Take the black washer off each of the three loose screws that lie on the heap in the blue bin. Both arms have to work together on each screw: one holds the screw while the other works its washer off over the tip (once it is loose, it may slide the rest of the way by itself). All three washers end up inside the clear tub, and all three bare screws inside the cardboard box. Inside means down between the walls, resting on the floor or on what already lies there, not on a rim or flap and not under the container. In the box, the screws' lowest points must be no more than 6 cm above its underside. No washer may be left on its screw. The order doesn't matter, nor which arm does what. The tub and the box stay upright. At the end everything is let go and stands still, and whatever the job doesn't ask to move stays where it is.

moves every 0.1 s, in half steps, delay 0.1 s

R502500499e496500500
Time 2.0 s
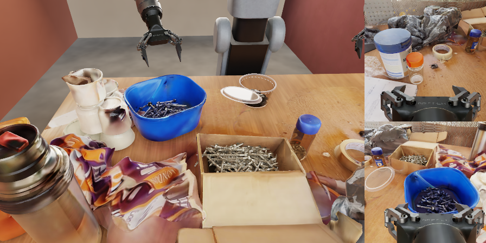C540 R483585420524558422404502472102e485543566 L651585419479559422403500526102e653535567

R509498495500496500500e485500495
R519496488498488501500e468498489
R527494481498484501500e452498480
R532494477498480501500e439496474
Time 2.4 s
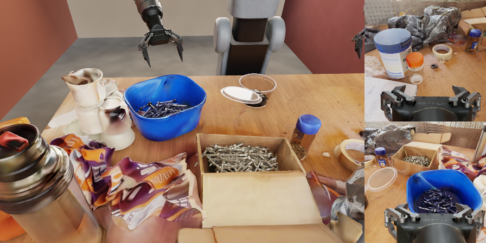C540 R485585419526558423405501468102e483543565 L651585419479559422403500526102e653535567

R538494477497476503500e427490466
R544496476497472503500e418486459
R549496477500468504500e407480448
R550498479502466506500e400474436
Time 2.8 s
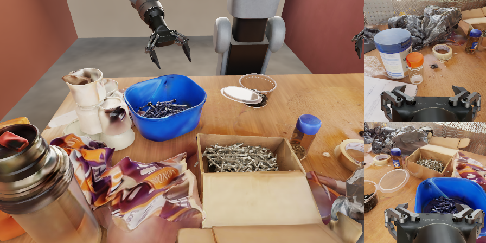C540 R494583414540557428413499451102e466540557 L651585419479559422403500526102e653535567

R551500482501464508500e399464428
R550504489502462510500e401454421
R547508495504462511500e402444409
R540510497507462512500e405434400
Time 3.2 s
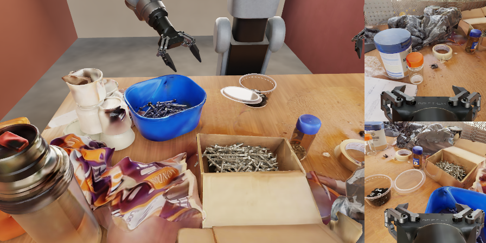C540 R505583411554561442429495430102e446532542 L651585419479559422403500526102e653535567

R532514500508460514500e413422392
R521516505509462518500e426412387
R509520507511464522500e438402385
R501520508511466522500e453394383
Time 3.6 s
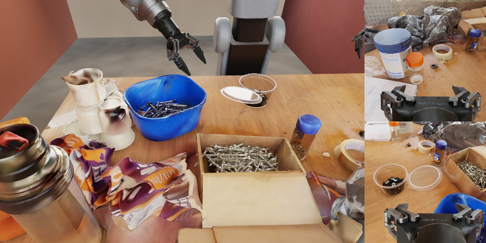C540 R511585411560568459449493415102e431518523 L651585419479559422403500526102e653535567

R488518507511468524500e468386384
R474518506513470527500e484382386
R465516505512472530500e500378389
R457510500512476530500e515376395
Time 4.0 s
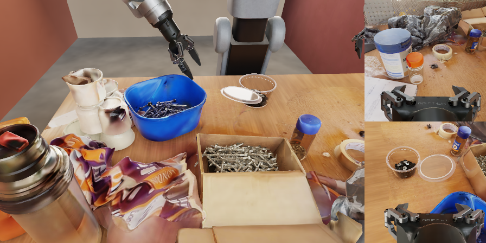C540 R509588413555581479471494404102e423496499 L651585419479559422403500526102e653535567

R444502494510478531500e530376405
R439498487508480531500e543380412
R436492484506484532500e553386421
R435484482506486532500e561394431
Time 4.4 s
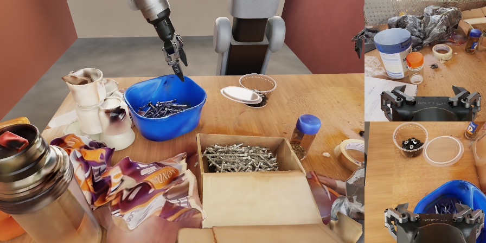C540 R499589412537593494490498401102e430468478 L651585419479559422403500526102e653535567

R436478478505488530500e567402442
R439474474503490529500e570412449
R442472473502492527500e570422460
R449470475501494523500e567432468
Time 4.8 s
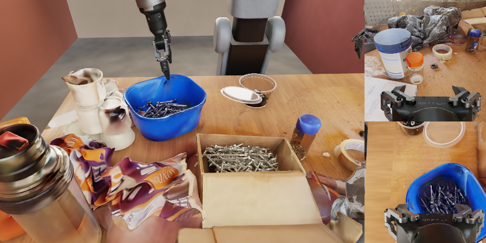C540 R487585408517598499498500400102e443449466 L651585419479559422403500526102e653535567

R455470477500496522500e561442474
R460474479500496517500e555454481
R469476482499496513500e545464484
R475482486500498511500e533474491
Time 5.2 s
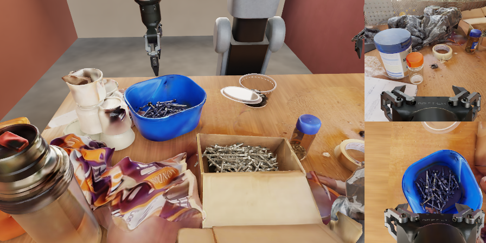C540 R479579403504600500502500400102e455438461 L651585419479559422403500526102e653535567

R487488490500500506500e519486495
R494496496e508494499
hold
hold
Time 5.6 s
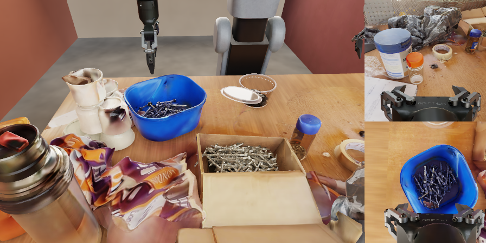C540 R476577402500600500502500400102e459436459 L651585419479559422403500526102e653534567

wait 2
R501508502501500497490 L487498501500504500500
R503516503502500495490 L476496499500510500500
R507524502504500494480 L442488499498522501487e550470491
R509528501505500492485 L418484498498530501487e568464482
R511528502505500492478 L392482499501540502475
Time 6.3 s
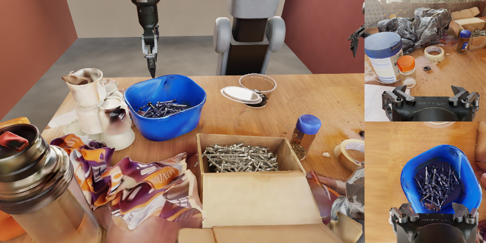C540 R477581402503600502503502400086e458438457 L643583419471559424407500536095e659532565

R510528503505500492484 L377478498499546503482
R511528502505500492477 L373478498499548503475
R510528503503500492484 L373482498498548501483e602490409
R510528503503500492478 L374486497498546501479e606488386
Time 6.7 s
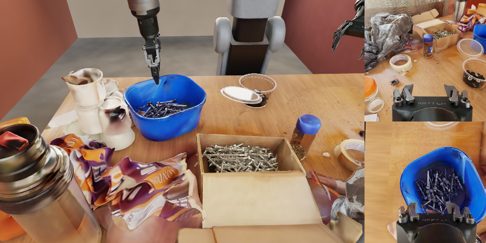C540 R479586403509599506503506400060e456442453 L618580418448558438423499564066e676530553

R510528503503500492485 L373492500498546501486
R509528501503500492477 L375500499500546500486
R509528501503500492484 L377508498500544500492
R510532503504500494486 L381514497500542500491e555490309
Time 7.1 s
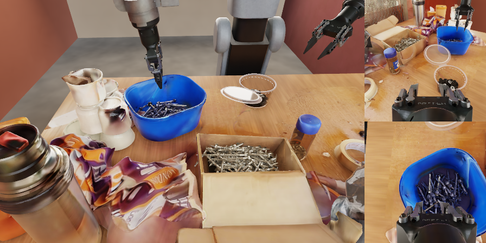C540 R481592404514599509504508400035e455447450 L591578418429557458449500586046e694530525

R510534503502500495494 L381518497502542499494e513530323
R513544506 L393522496501540497492
R512552508 L393516496500538500494e444594378
R509548512 L416510494501528502494
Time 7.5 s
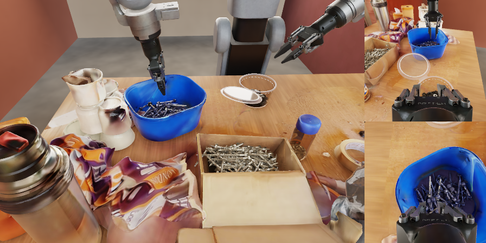C540 R482599404516598510504509401026e454451446 L570581419421558479474500596038e697537495

R507538508 L441512493500520500500
R505526502 L464510495499512498500
R503520503 L480506497502508499500e493498464
R502510499 L491504499e502490478
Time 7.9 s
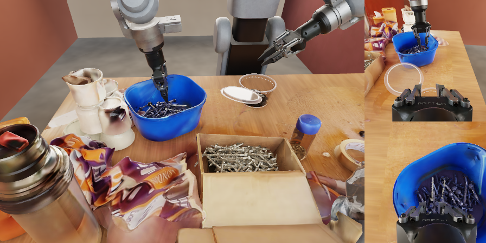C540 R484607407517598510504510401026e454456443 L556582418418557492490500599032e688548480

L500504496
R500500496
hold
hold
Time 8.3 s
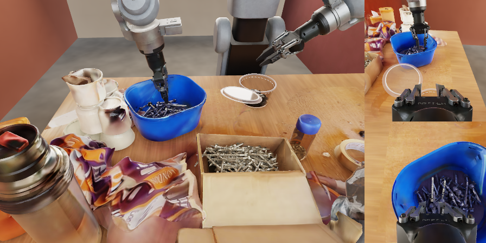C540 R484608407517598510504510401026e454458442 L555582418418557494492499600032e688546477

hold
R501510497
R502522499
R501524502
R501518502
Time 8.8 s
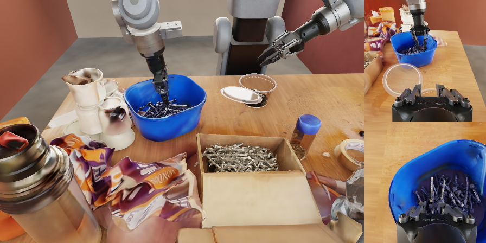C540 R484611406516598510504510401026e454459441 L555583418418557494492499600032e688546477

R499510498
R500506500
R500504500501500497475
R502504499501500497475
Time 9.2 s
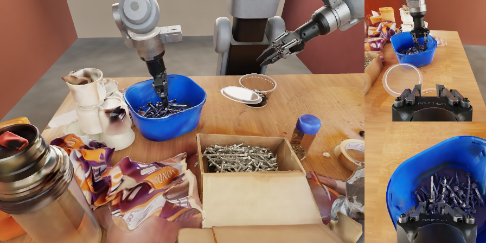C540 R484613406517598510504510401021e455461439 L555583418418557494492499600032e688546477

R499502498500502500485
R500502500500502500492
R501500502500500500492
R501500502500500500492
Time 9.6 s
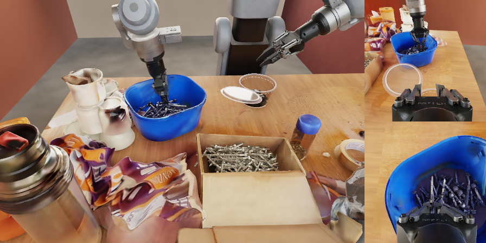C540 R484613406517598510504510401010e455461440 L555583418418557494492499600032e688546477

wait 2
R501486502
R501472502
R500442500
R499422503 Le512482491
R513402501 Le513478489
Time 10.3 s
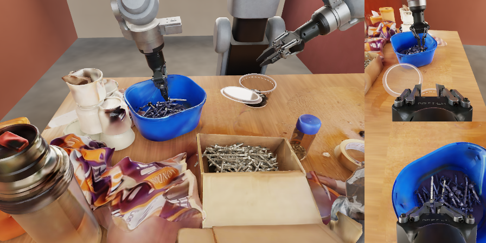C540 R484605406517598511504510401010e454456443 L555582418418557494492499600032e689546477

R523392504
R565424511496498495492
R598462515493498492492
R619488531496496491492 Le509482490
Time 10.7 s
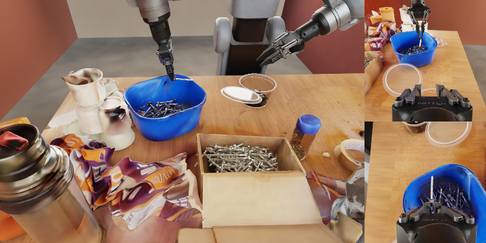C540 R492588407518598508504508400010e455445451 L555583418418557494492499600032e690543475

R619496529495496493492 Le511478489
R619502531495494493492 L490506497
R620502533497494493492 L476508499
R605502528497496493492 L467510498
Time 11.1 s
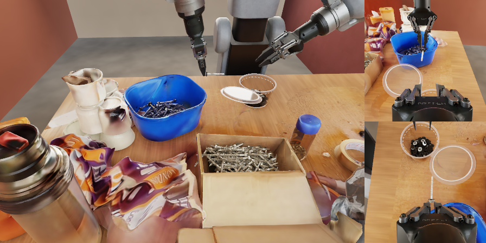C540 R516588411523597504505503400010e459444448 L553583418418557494492499600032e690542473

R592502527497496493492 L463512497e478516472
R571502522 L458514497e477512468
R556500517499496496492 L461514498
R534500510 L470510499
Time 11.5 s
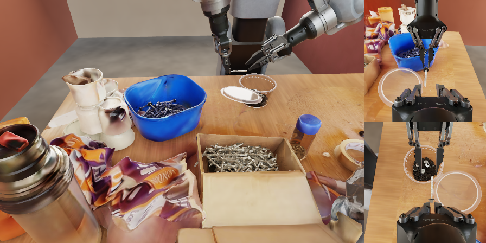C540 R532588415526596502507501400010e463446443 L547585417418557493491499600032e686545468

R521502511 L478508498
R509502507 L489506498
R504500505 L496504500e503490490
Le505488492
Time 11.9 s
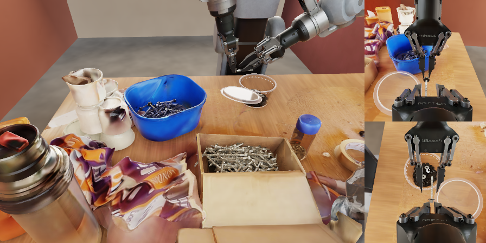C540 R537588416527596502508499400010e465446441 L541586417418557494492499600032e682548466

hold
hold
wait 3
L492502497
L483504494
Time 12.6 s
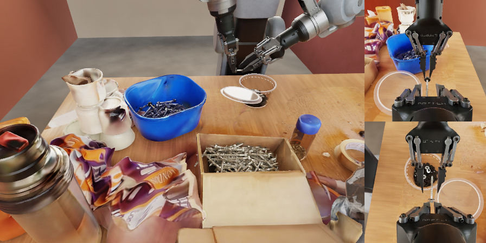C540 R537588416527596502508500400010e465446441 L542587417418557494492499600032e683547465

L478504493
L480506493e491494476
L488504496499500498478e498490479
L497502499497500499478
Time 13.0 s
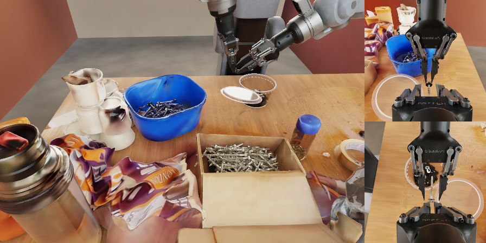C540 R537588416527596502508500400010e465446441 L537588416418557494492499600029e680548461

L500500500500500500485
L499498498500500500495
L499498498500500500495
hold
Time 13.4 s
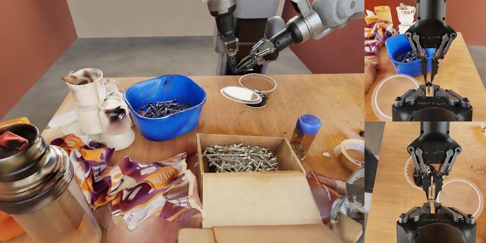C540 R537588416527596502508500400010e465446441 L537588416418557494492499600015e680547460

L514498499500498500505
L530498499
L543500500
L546500503e541456516
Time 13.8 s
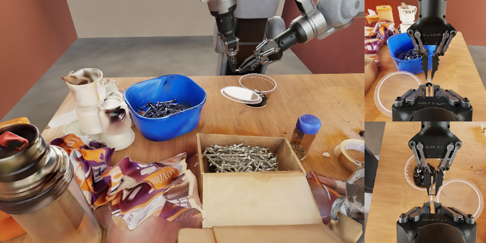C540 R537588416528596502508500400010e465446441 L541588416418557493491499600015e683545462

L548500503e543452516
L550500502
L539500502
L530500501
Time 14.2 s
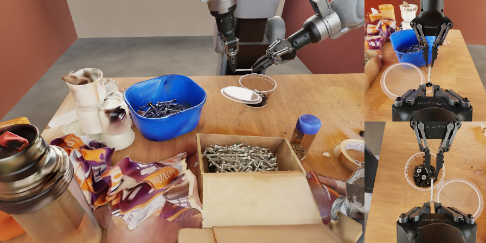C540 R537588416528596502508500400010e465446441 L551588416418557493491499600015e691537466

L515498501
L504498505
L498496505
L498498505
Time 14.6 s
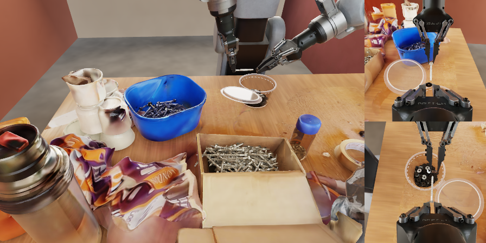C540 R537588416528596502508500400010e465446441 L554588416419558493490499600015e693535468

L498498505
L498498505
L498498505
L498498505
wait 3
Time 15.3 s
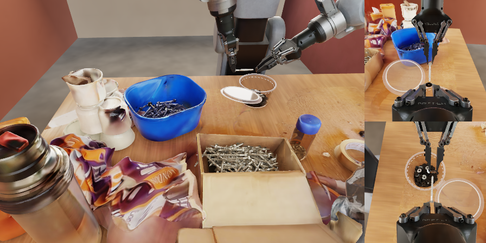C540 R537588416528596502508500400010e465446440 L554588416418557493491499600015e693535468

hold
R499500492 L503502503501502491500
R498500484 L509506507501502480500
R494500457498502501492 L508502510499500477500
R492502436496504501492 L505504513501500476500
R489502406494506502492 L505504513501502476500e501404414
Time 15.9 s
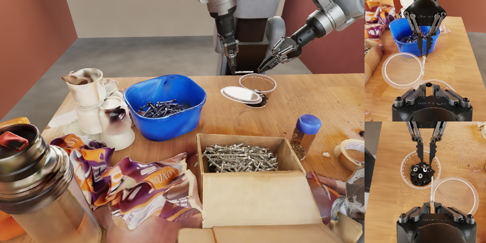C540 R536588411527596501507499400010e466447439 L556589418427568494490499600015e691532462

R486502387493506503492 L511506511501502476500
R484502371493508503492 L518512508500502472500
R483502369493508503492 L517514511500502472500e461362406
R485502367491508504492 L516518509498502473500
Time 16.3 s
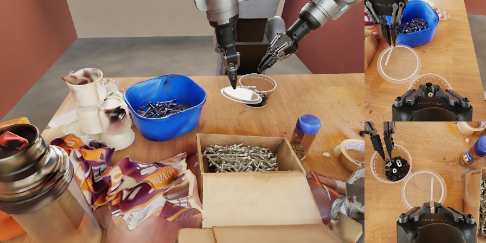C540 R533589393525597497503497400010e470449435 L557590420438578495490498599015e689512446

R485502368493506503492 L516526509500502472500
R485502368492506501492 L510536509501502476500e435428437
R482502365491508504492 L509542501499500481500
R482508372493508503492 L507550497500500489500
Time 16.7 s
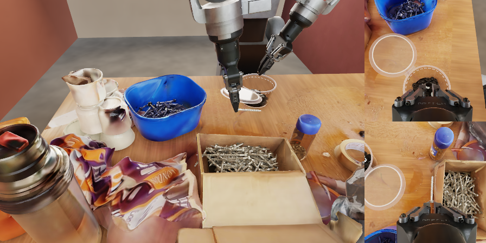C540 R529589364522597491497491400010e477456427 L559596423454589496491499600015e676492429

R486512375493506503492 L502550495e465492475
R488538402494506502492 L500548496e465486475
R494558425496504500492 L502540493
R498572462e509576473 L502532493
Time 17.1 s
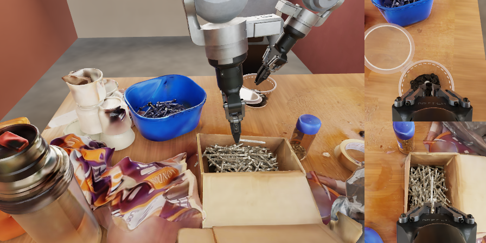C540 R526594342520597486493487401010e484466419 L558605423457590497492499600015e669490424

R498572479e501570480 L502528495e472486483
R502552489 L502522495e467472481
R499536492 L505516492
R503514492 L503508492
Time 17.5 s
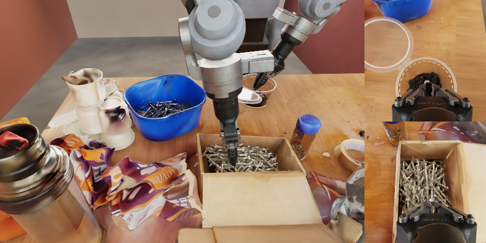C540 R526607338520597486492487401010e486478415 L558610423457590497492499600015e665488421

R503504497 L502504493e490490495
R503498497 L503502497e490490495
L504502494
L502502495
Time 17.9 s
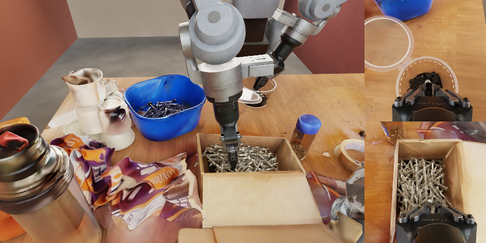C540 R526608338520597485493487401010e486479414 L558610423457590497492499600015e663487421

L502502495
L502502495
L502502495
L503500497
L503500497
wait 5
R500500500500500500516 L502500499499500498516
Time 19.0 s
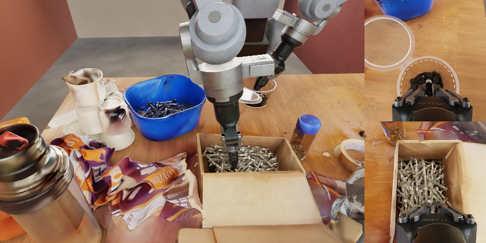C540 R526608337520597485493486401010e486479414 L558610422457590497491500600015e663487421

R500498500500500500516 L502500499499500498516
R500482500500500500513 L500494500500500500512e478468493
R500466500 L498488501e476456492
R497432499 L502480499
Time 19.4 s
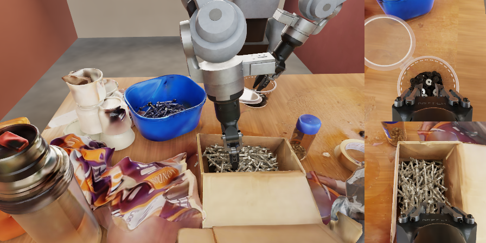C540 R526606338520597486493487401024e486478415 L559610422458591497491499600030e662483420

R496410501e472448522 L503476503
R475414529500502500500e448438537 L504468505
R456430562502502499500 L501462504e493448509
R436466594507502502500 L501456504499500503500e494442513
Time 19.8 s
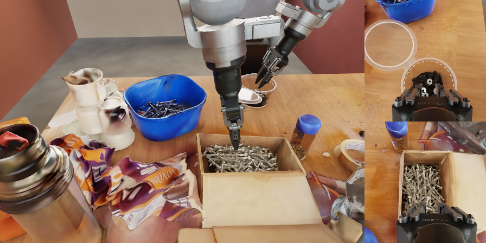C540 R523590341520597485493487401024e480468420 L559604422458591496490500600030e662477421

R430490602507502502500 L503454503499502503500
R427504610509504501500 L502458506500502511500
R427502610509504501500 L497460499499500515500
R431500608507502502500 L496468501500500517500e539490528
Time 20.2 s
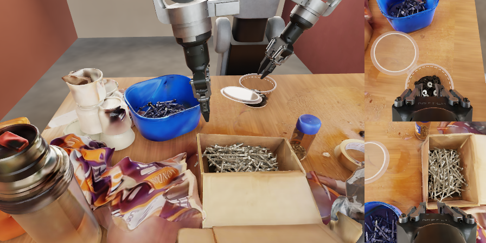C540 R511588358519598489491491401024e467459430 L560596421454589496491500600030e664469425

R431500608507502502500 L493470498497502520500e539498528
R431500608508504499500 L495478498498500522500
R430500607508504499500 L493480498500500522500
R435508603506504500500 L494484500500500522500
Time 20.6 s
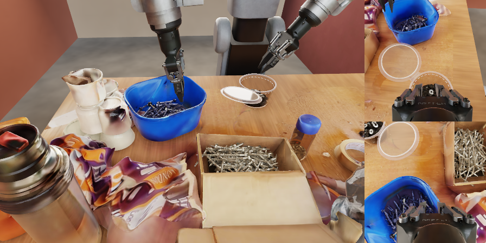C540 R496588379518598493490495401024e454454444 L558590420442581494491500600030e673469431

R440516599506502500500 L493486498500500522500
R460546574 L495488498500500522500
R478570549504502499500 L495486491498500522500
R491578533 L495488493499500520500
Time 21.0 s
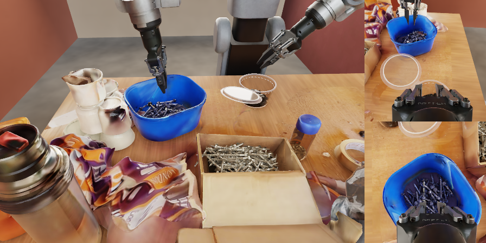C540 R483594397517598496489498401024e445455456 L556585419428569494491500600030e681475436

R495574521 L495488493499500520500e530536523
R497552510 L496490495498500518500e527534520
R498534505 L497494493499498513500
R500516500 L497496497500500506500
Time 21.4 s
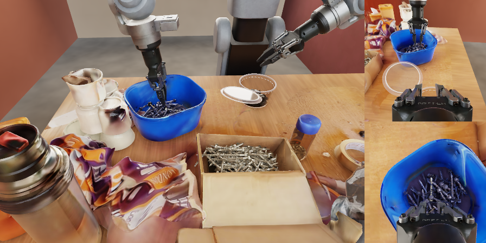C540 R483607401517598498489500401024e444461451 L555583418419559493491499600030e686480440

R500506500
hold
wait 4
R500512500
R499522498
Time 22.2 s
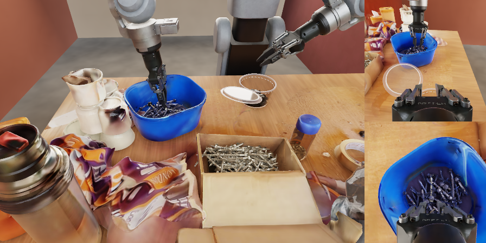C540 R483608401517598498489500401024e444463450 L555583418418557494491499600030e686481440

R498524501
R500518500
R500512500
R500506500
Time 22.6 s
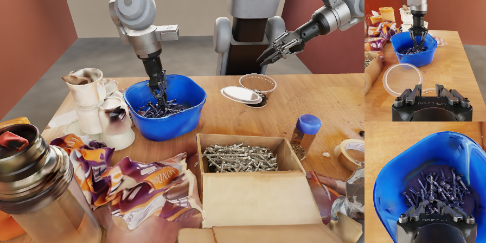C540 R482612401517598498488500401024e445465448 L555583418418557494491499600030e686481440

R499504498500500500476
R499502498500500500476
R500502500500500500486
R500500500500500500492
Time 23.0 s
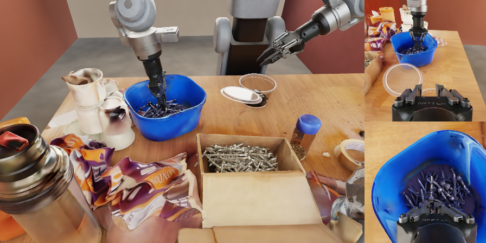C540 R482613401517598498489500401010e445466448 L555583418418557494491499600030e686481440

R500500500500500500492
R500500500500500500492
hold
R500486500
R500470500
R503438501
R501416504
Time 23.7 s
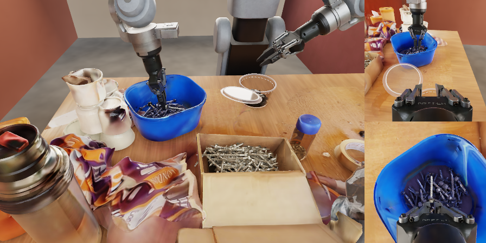C540 R482609400517599498489500401010e445462450 L555583418418557494492499600030e686481440

R517398504
R529392508499498498492
R573430521500492494492
R603470529500490494492
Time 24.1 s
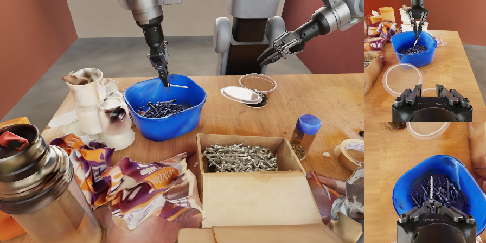C540 R485591401517598498489500401010e444453459 L555583418418557494492499600030e686481440

R620492544502486493492
R621498541500486494492
R620504544502486493492 L489504498
R620504544502486493492 L478508498
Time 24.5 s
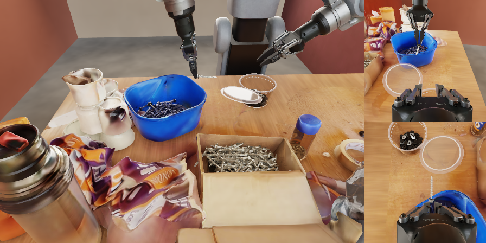C540 R510587407522597499497499400010e449451454 L555583418418557494492499600030e686481440

R605502539502488495492 L466510496
R594502537502488495492e547494454 L462512496
R571502528500490496492e543490462 L460512496
R554502524501492497492 L462512496e475526473
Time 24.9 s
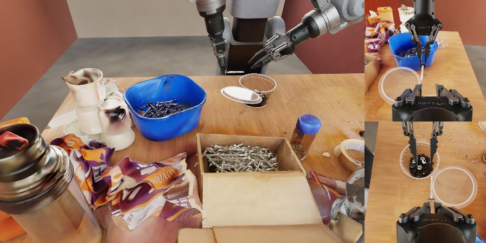C540 R530588413526596501505499400010e456451445 L547585418418557494492499600030e680483434

R534500515 L470510494e484524481
R520500512 L479508495
R509500507 L490506495
R505500507e510492498 L499504498
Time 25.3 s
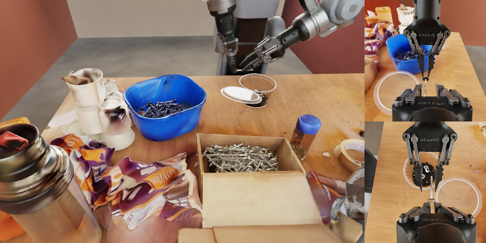C540 R536588415527596501507499400010e460450441 L542586417418557494492499600030e676486430

R500500504e508492499 L503502497
R497500503
hold
hold
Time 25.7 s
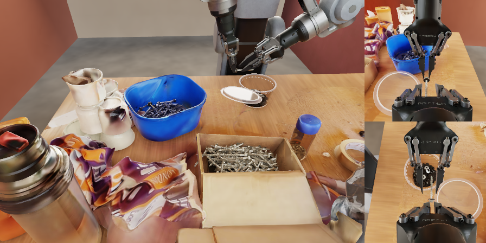C540 R537588416527596502507500400010e462449441 L541587417418557494492499600030e676487429

hold
hold
L492502497
L484502493
L478502493
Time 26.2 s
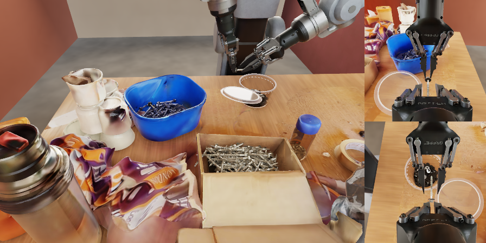C540 R537588416527596502507500400010e462449441 L541587417418557494491499600030e675487429

L480504493
L488502496500500500480
L496500500500500500480
L498500501500500500486
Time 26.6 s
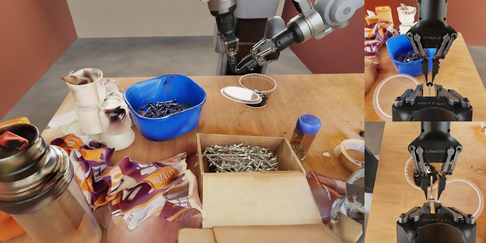C540 R537588416527596502507500400010e462449441 L538587416418557494492499600020e673488427

hold
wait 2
L514500499500500500505
L530500501
L543500500
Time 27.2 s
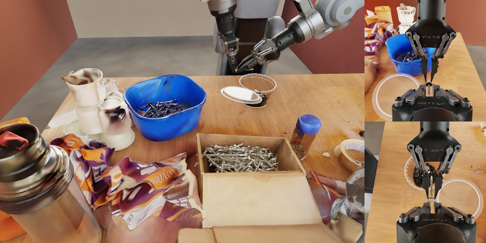C540 R537588416527596502507500400010e462449441 L539587416418557494492499600015e674488428

L548500503e546506540
L550500502e550508545
L548500503
L538500504
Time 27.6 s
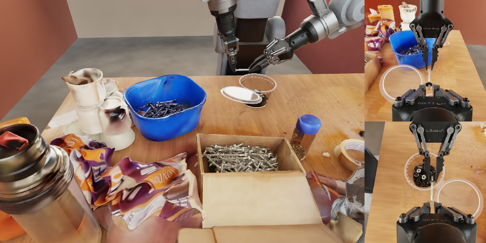C540 R537588416527596502507500400010e462449441 L549587416418557494492499600015e682488435

L530498506
L515498505
L503498507
L499498509
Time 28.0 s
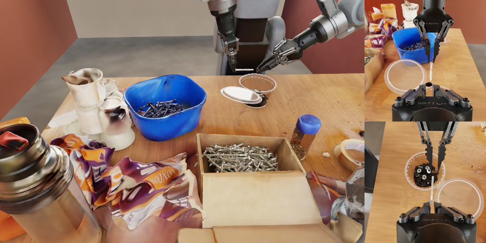C540 R537588416527596502507500400010e462449441 L554588415419558493491499600015e686487439

L499498509
L498498507
L498498507
L498498507
L498498507
L498498507
L500498504
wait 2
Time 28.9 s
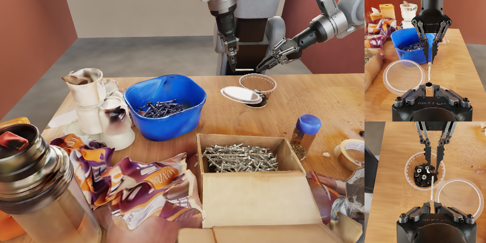C540 R537588416527596502507500400010e462449441 L554587416418557494492499600015e686487439

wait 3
R499500492 L504504505500500489500
R498502484 L507506508501500480500
R495502459498502501492 L504502511502500478500
R491500439496502501492 L506504510501500476500
R488500408494504500492 L504504511499502477500
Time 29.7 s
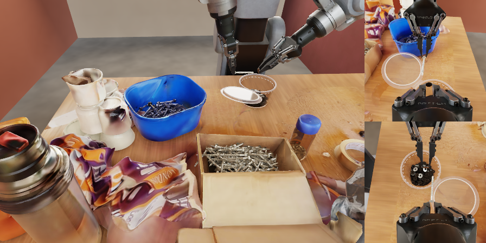C540 R536588411527596502506500400010e463450439 L556589418427569494491499600015e684483437

R487500389492506501492 L504504511501502476500e478486483
R482502376491508504492e533506470 L506506510501500476500e475486480
R484500375491508504492e538508466 L504506509502500478500
R481502374493508503492 L507514512501500476500
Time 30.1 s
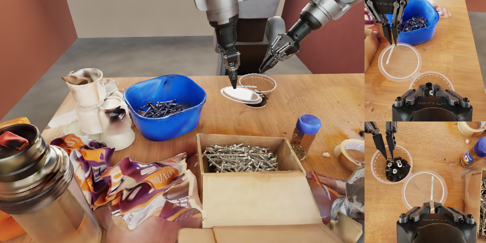C540 R533589390525597496502495400010e468452435 L558591420441581495491499600015e678479433

R481502374493508503492 L505520509501500476500
R482500372493508503492 L502530510501502480500e435470459
R485498373493508503492 L500538500500500483500e428472459
R484506375493508503492 L502546495500500489500
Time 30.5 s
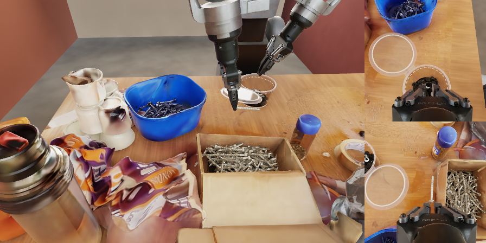C540 R529590366522597491497491400010e475456427 L559596423454589497491499600015e668475426

R486514381493506503492 L500548494
R489540410494504502492 L500548496e466512479
R494560434494504502492 L497542497e462504480
R498570467 L500532494
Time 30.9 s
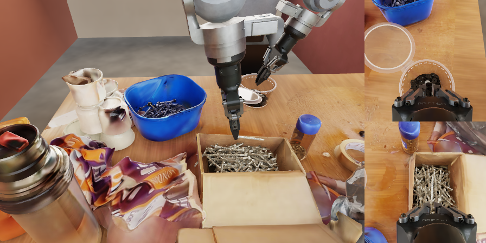C540 R526595345520597486493487401010e482466420 L559605423457590497492499600015e660476421

R502566482 L500528496
R500548489e498548488 L499520496
R499532492e492538495 L499514496
R502512495 L500508494e483494494
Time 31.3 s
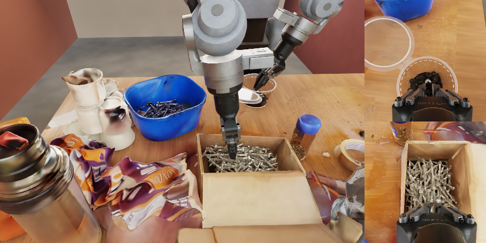C540 R526607342519597485493486401010e484476416 L558610423457590497491499600015e657478419

L500504496e485492495
R499496496 L502500495
R499496496 L500502496
R499496496 L500502496
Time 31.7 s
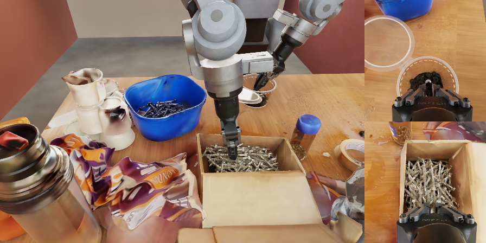C540 R526608342519597485493486401010e483478416 L558610423457590497492499600015e655477418

R499496496 L500502496
R499498496
R497498499
hold
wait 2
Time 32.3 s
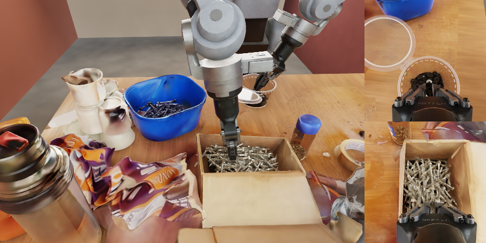C540 R526608341519597485492486401010e483478416 L558611422457590497491499600015e655477418

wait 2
R502498499499498498516 L500498500499500498516
R502498499499500498516 L500498500499500498516
R500480500500500500512 L498490501500500500512
R500462500 L500486500
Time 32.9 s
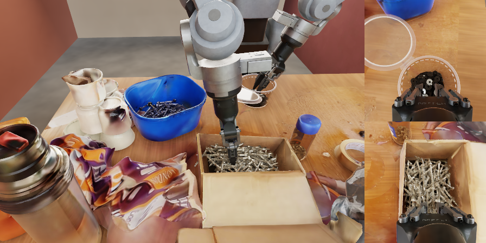C540 R526608342520597485493486401022e482477416 L559611422458591497491500600028e655477418

R497426499 L501478502
R497402503502502499500 L501474504e501470508
R471414535505516502500 L501464504e502464510
R441440570507528506500e439438552 L504460505
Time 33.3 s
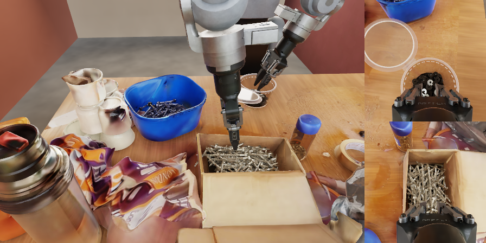C540 R525593343519597485490487401024e479468420 L559606421458591496490500600030e656473419

R423478601512534508500e434450556 L504456505499502503500
R424496607514536508500 L501452504
R421504610514536508500 L501454502499500509500
R419502607512536508500e466454552 L496458501499500515500
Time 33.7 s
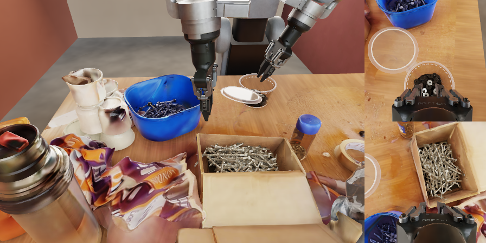C540 R509588361510599489466493406024e468458431 L560598421456590496491500600030e660467423

R419500607512536508500e481448550 L496466501499500520500
R415500606513534512500 L496470500500502522500
R415502608514536509500 L496476500500502522500
R419502607514538508500e481462550 L494480496498500522500
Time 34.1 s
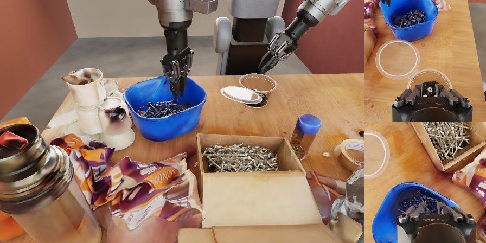C540 R492588382501600496442497418024e461450441 L559591420444582495491500600030e669467429

R421508601512536508500e499458541 L493482498500500522500
R415512597511532511500 L494484502500500522500
R438542578508522505500 L494484496498500522500
R459570555505514502500e513512473 L496488495500500522500
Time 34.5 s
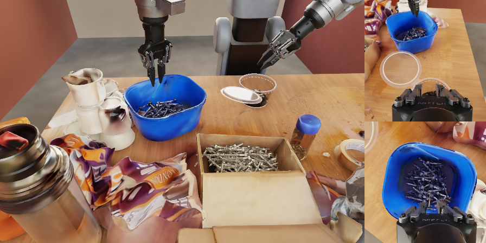C540 R476590401496600504424499435024e458445449 L557586420431572494492500600030e677471434

R476580537504506500500e535516446 L495486493499500520500
R474576527504500505500 L495486493499498520500e532536522
R482556514 L496490495498500518500e527534520
R490538508e534510461 L496492495499500513500
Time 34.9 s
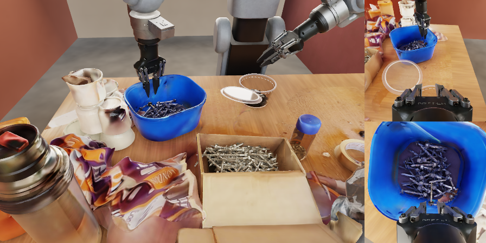C540 R471605408495600506422500438024e460449443 L555584419421561494491499600030e683477438

R494518500e536498471 L499494496498500507500
R488506502
R494502500
hold
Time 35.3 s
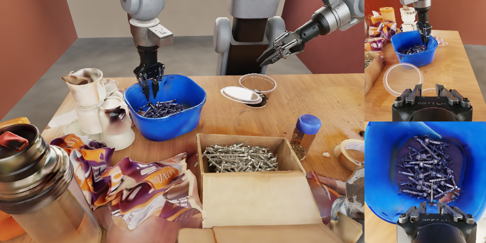C540 R471608409495600506422500438024e463451438 L555583418418557493491500600030e685479439

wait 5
R497512503
R494524507
R493524509e517510478
R494520507e524506478
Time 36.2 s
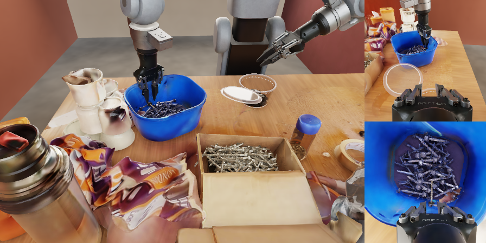C540 R470611409495600506422500438024e464452437 L555583418418557493491500600030e685479439

R494510502
R496506501
R500504500500500500486
R500504500500500500486e517500489
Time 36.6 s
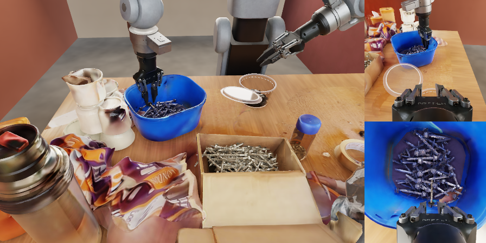C540 R469613410495600506422500438022e467453434 L555583418418557493491500600030e685479439

R499502498500500500490e515498490
hold
hold
hold
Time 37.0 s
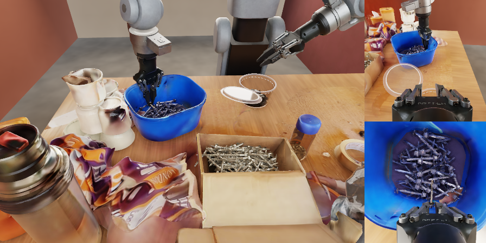C540 R469614410495600506422500438014e468453433 L555583418418557493491500600030e685479439

R498500501500500500505
R506488493
R512478487
R526482466
R538492453
R530502461e543504473
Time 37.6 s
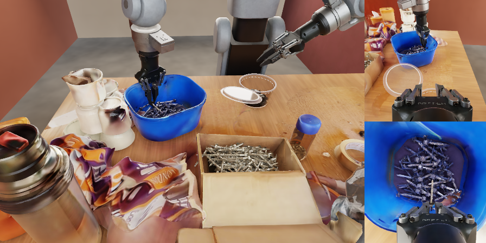C540 R471611407495600507421500438013e470451433 L555583418418557493491500600030e685479439

R520510475e541506473
R505506490501500502514
R499500498500500500512
R497498503488500492508
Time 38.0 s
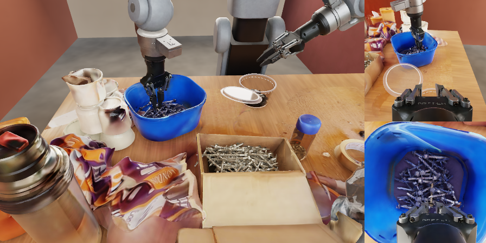C540 R476612402495600506421500438019e475452429 L555583418418557493491500600030e685479439

R496498506476500482500
R491498521476502477500
R493498522476502477500
R496498512487502488500
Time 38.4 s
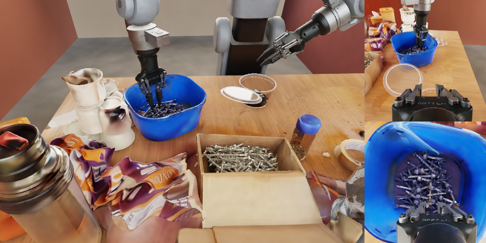C540 R475612402507599490422499437024e466451436 L555583418418557493491500600030e685479439

R500500511e494498507
R506498498
R504498500
hold
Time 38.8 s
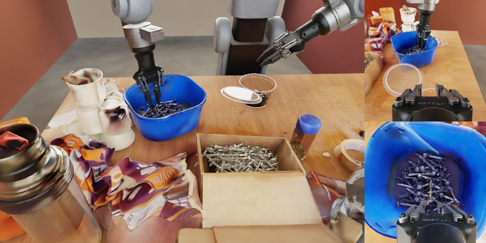C540 R474612403510599486421500438024e462451439 L555583418418557493491500600030e685479439

hold
hold
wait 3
R500502500500504500500
R503506501500506500500
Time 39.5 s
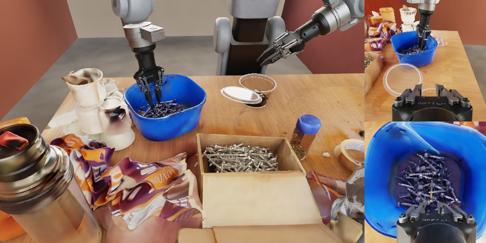C540 R474612403510599486421500439024e462451439 L555583418418557493491500600030e685479439

R503508503
R504508505
R501506502500500500476
R502504499499500498476
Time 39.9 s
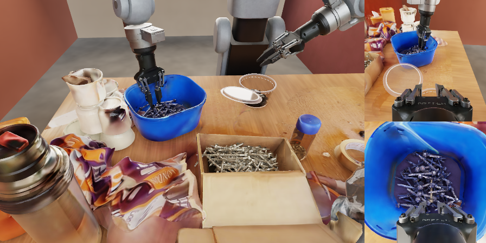C540 R474613403510599486420500440020e462452439 L555583418418557493491500600030e685479439

R503504501499500498486
R500502500500500500492
R500502500500500500492
R501502502500500500492
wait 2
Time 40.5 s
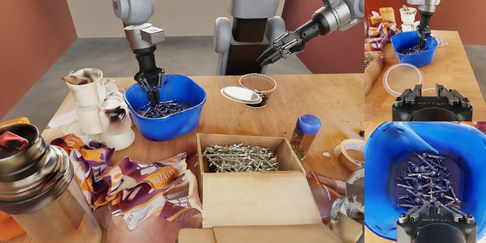C540 R474613403510598486420499440010e462452439 L555583418418557493491500600030e685479439

hold
R503486501
R501470502
R499436498
R499410498
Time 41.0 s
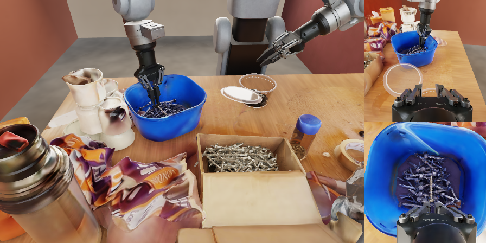C540 R475609404511598486420500440010e463448442 L555583418418557493491500600030e685479439

R518394497497492499492
R534392504497484499492
R565432513497468499492
R590472517497458497492
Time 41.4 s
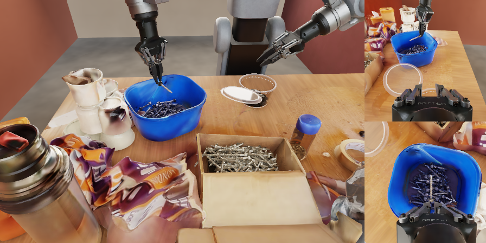C540 R480589404512598486426500433010e468434451 L555583418418557493491500600030e685479439

R606496525500454494492
R606500523500452496492
R604502524500454496492
R606500523498454494492e525504477
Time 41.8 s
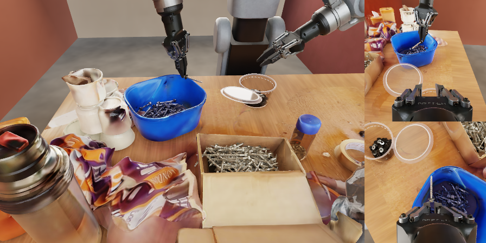C540 R500587408519598490452501413010e474431449 L555583418418557493491500600030e685479439

R604502526498452494492e525506475 L489502498
R606502525500452494492 L476506499
R599502522500456496492 L466510494
R592502520499458496492 L461514494
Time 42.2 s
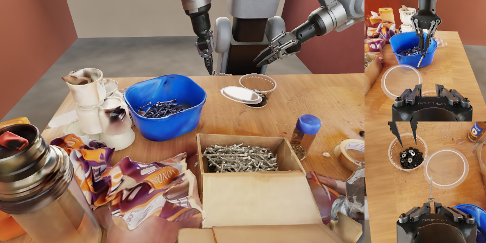C540 R521588413525597497483501401010e480432444 L552583418418557493492499600030e682480436

R572502515499466496492e507516478 L458514493
R556502512499476498492e489520483 L459512494
R536500503499488498492 L470510494e482522481
R522498500499492498492 L479508495e491522488
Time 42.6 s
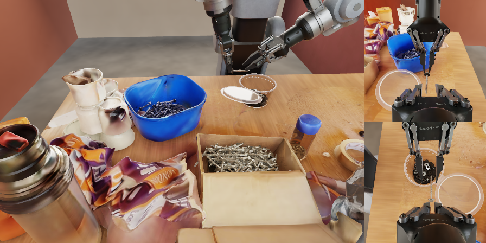C540 R535588416527596502505500400010e483435440 L544586418418557494492499600030e676482430

R507500497 L489504494
R505500496e489508498 L496502495
Re487506499 L500502496
hold
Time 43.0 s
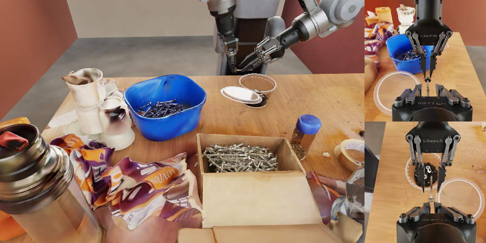C540 R537588416527596502508500400010e483436439 L542586417418557494492500600030e675485429

hold
hold
hold
hold
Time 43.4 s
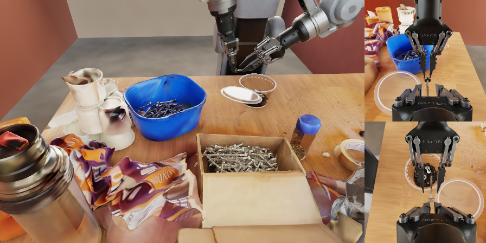C540 R537588416528596502508500400010e482436439 L542587417418557493492500600030e674485428

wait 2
L491502499
L484504498
L481506496
L483506494
L490504495500500500480
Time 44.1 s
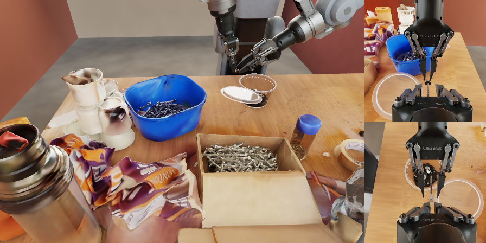C540 R537588416528596502508500400010e482436439 L539588416418557493492500600030e672486426

L497500497500500500480
L500500500500500500486
L500500500500500500495
hold
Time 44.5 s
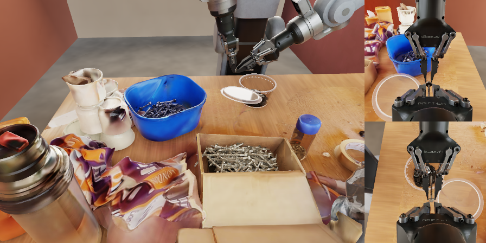C540 R537588416528596502508500400010e482436439 L538588416418557493491500600015e671486426

hold
L514500503500500500505
L529500504
L543500505
L547498505e547504538
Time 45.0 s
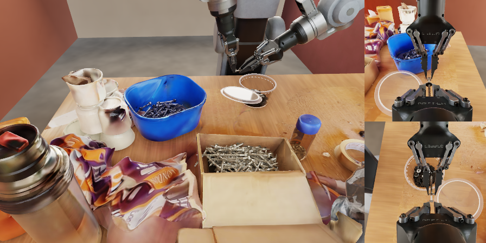C540 R537588416528596502508500400010e482436439 L542588416418557493491500600015e674486428

L550500506e549506543
L548500507
L537498507
L528498506
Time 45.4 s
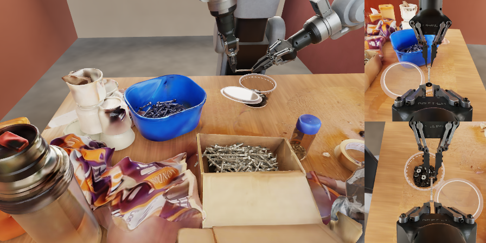C540 R537588416528596502508500400010e482436439 L552588416418557493491500600015e683486435

L514496508
L504498505
L498498505
L500498504
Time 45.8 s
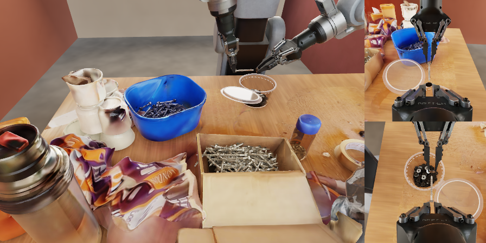C540 R537588416528596502508500400010e482436439 L554588417418557493491500600015e685486438

L500498504
L500498504
L500498504
L500498504
L500498504
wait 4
R499500492 L504504505502500489500
R497500482 L509506507502500478500
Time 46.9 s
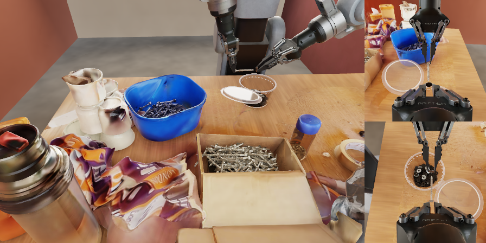C540 R537588416528596502508500400010e482436439 L555588417419559493491499600015e685485438

R491500450496502501492 L506502510501500474500
R488502425494506502492e487520488 L506504510501500474500
R484502393493508503492e486528480 L505504513502502473500
R485502373490508502492 L506504510502502473500
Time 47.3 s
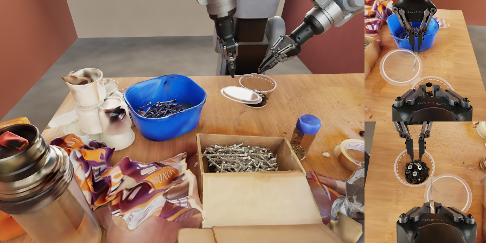C540 R535589406526597500505499400010e481439437 L557590419432573494491499600015e680479435

R482500359488508502492 L505506509501502474500e467484476
R483500363491508504492 L508512510500500472500e459484471
R484500360491508504492 L504522511501500476500
R484500360491508504492e503550464 L502530510501502476500
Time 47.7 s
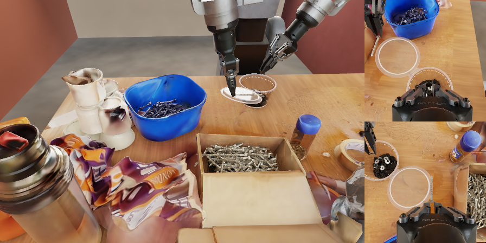C540 R531589384524597494500494400010e482444432 L559593421447584495490500600015e673475430

R483504363491510504492e498558462 L501544502502500482500e435490461
R484508365490510502492 L495550498501500491500e442500467
R487532389492506501492 L500554496
R495554414494504500492 L498548494
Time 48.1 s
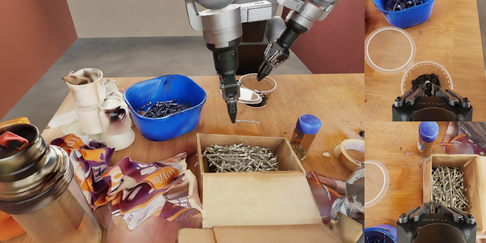C540 R527591358521597488494489401010e484454424 L559600423457590497492500600015e661473422

R498572451 L498540494
R502574473e496572474 L498532494e475508486
R503554486e488556485 L499524496e474498489
R505534490 L500516496
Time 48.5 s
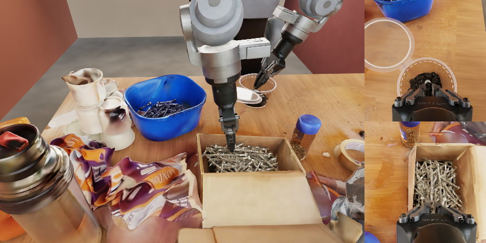C540 R526605347520597486493487401010e487469417 L558609423458590497491499600015e657477419

R501512487 L500508494
R503502490 L500504496
R504496494 L501502497
R505496496
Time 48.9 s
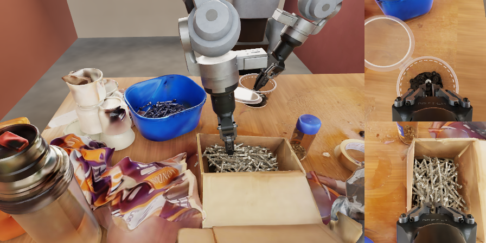C540 R525609346520597486492487401010e486473416 L558610423458591497491499600015e655477418

R505496496
R505496496
R505496496
R505496496
R503498497
hold
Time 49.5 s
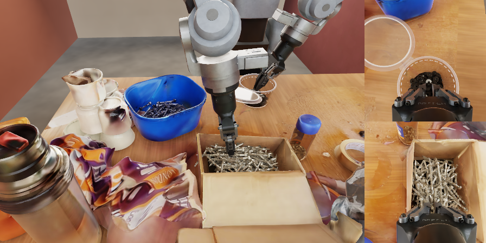C540 R526608346520597485493487401010e486473416 L558610422458591497491500600015e655477418

hold
hold
R499498498500500500516 L500500500500500500517
R499498498500500500516 L500498500500500500517
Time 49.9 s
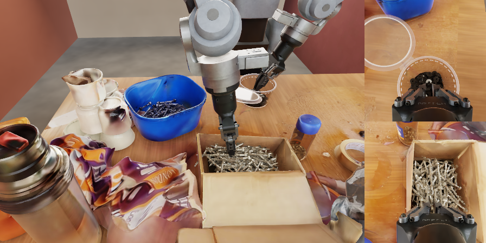C540 R526608346521597485493487401010e486472416 L558610422458591497491500600017e655477418

R500482500500500500513 L502482499500500500512
R500468504 L504464500
R498440507e474464521 L505432502
R499422513e468454528 L508410505e527428537
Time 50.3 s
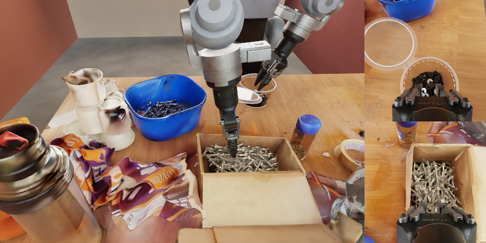C540 R526603346520597485493486401024e485469417 L560606422458591496490499600030e657473420

R502418510 L512410504e527424543
R502428510 L518422508
R499452509 L518446508
R498468507 L511462506
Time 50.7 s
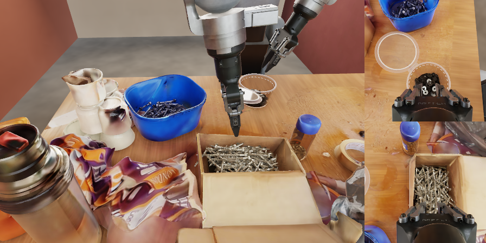C540 R526588347520597485493486401024e481461422 L562589422458591496490500600030e662460428

R499488509 L507480506e497470514
R498496505 L502492506e490476506
R498502505 L502500506
R500502504 L500500504
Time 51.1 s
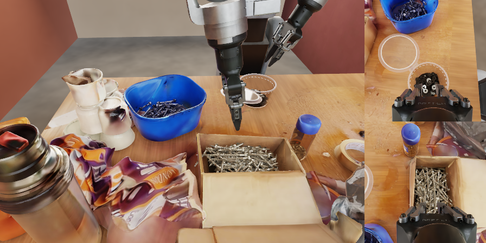C540 R526585347520597485493486401024e481458423 L564586422458591496490500600030e663456431

R499502503 L500498504
R499502503 L500498504
R500502504 L500498504
R499502503 L500498504
R499502503 L500498504
R499502503
R499502503
R499502503
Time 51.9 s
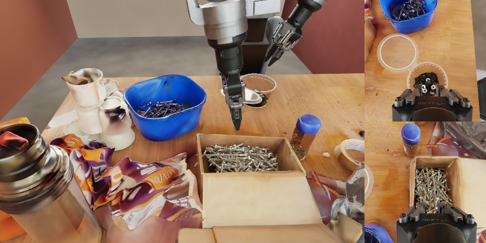C540 R526585347520597485493486401024e481458423 L564586423458591497491500600030e663455431

R499502503
hold
hold
hold
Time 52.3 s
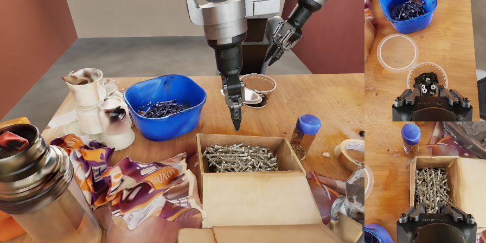C540 R526586348520597485493486401024e481458423 L564585423458591497491500600030e663455431

hold
hold
hold
hold
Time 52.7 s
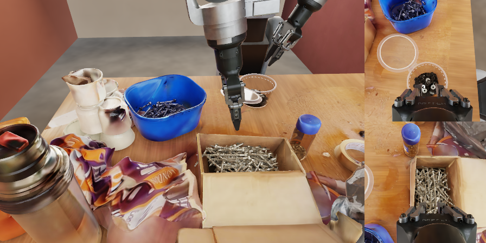C540 R526586348520597485493486401024e481458423 L564585423458591497491500600030e663455431

hold
hold
hold
hold
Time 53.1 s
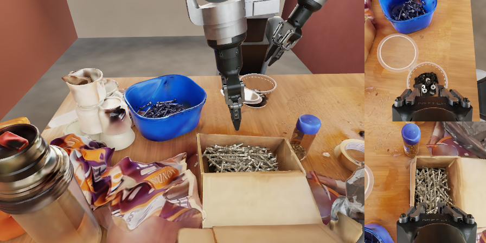C540 R526586348520597485493486401024e481458423 L564585423458591497491500600030e663455431

done
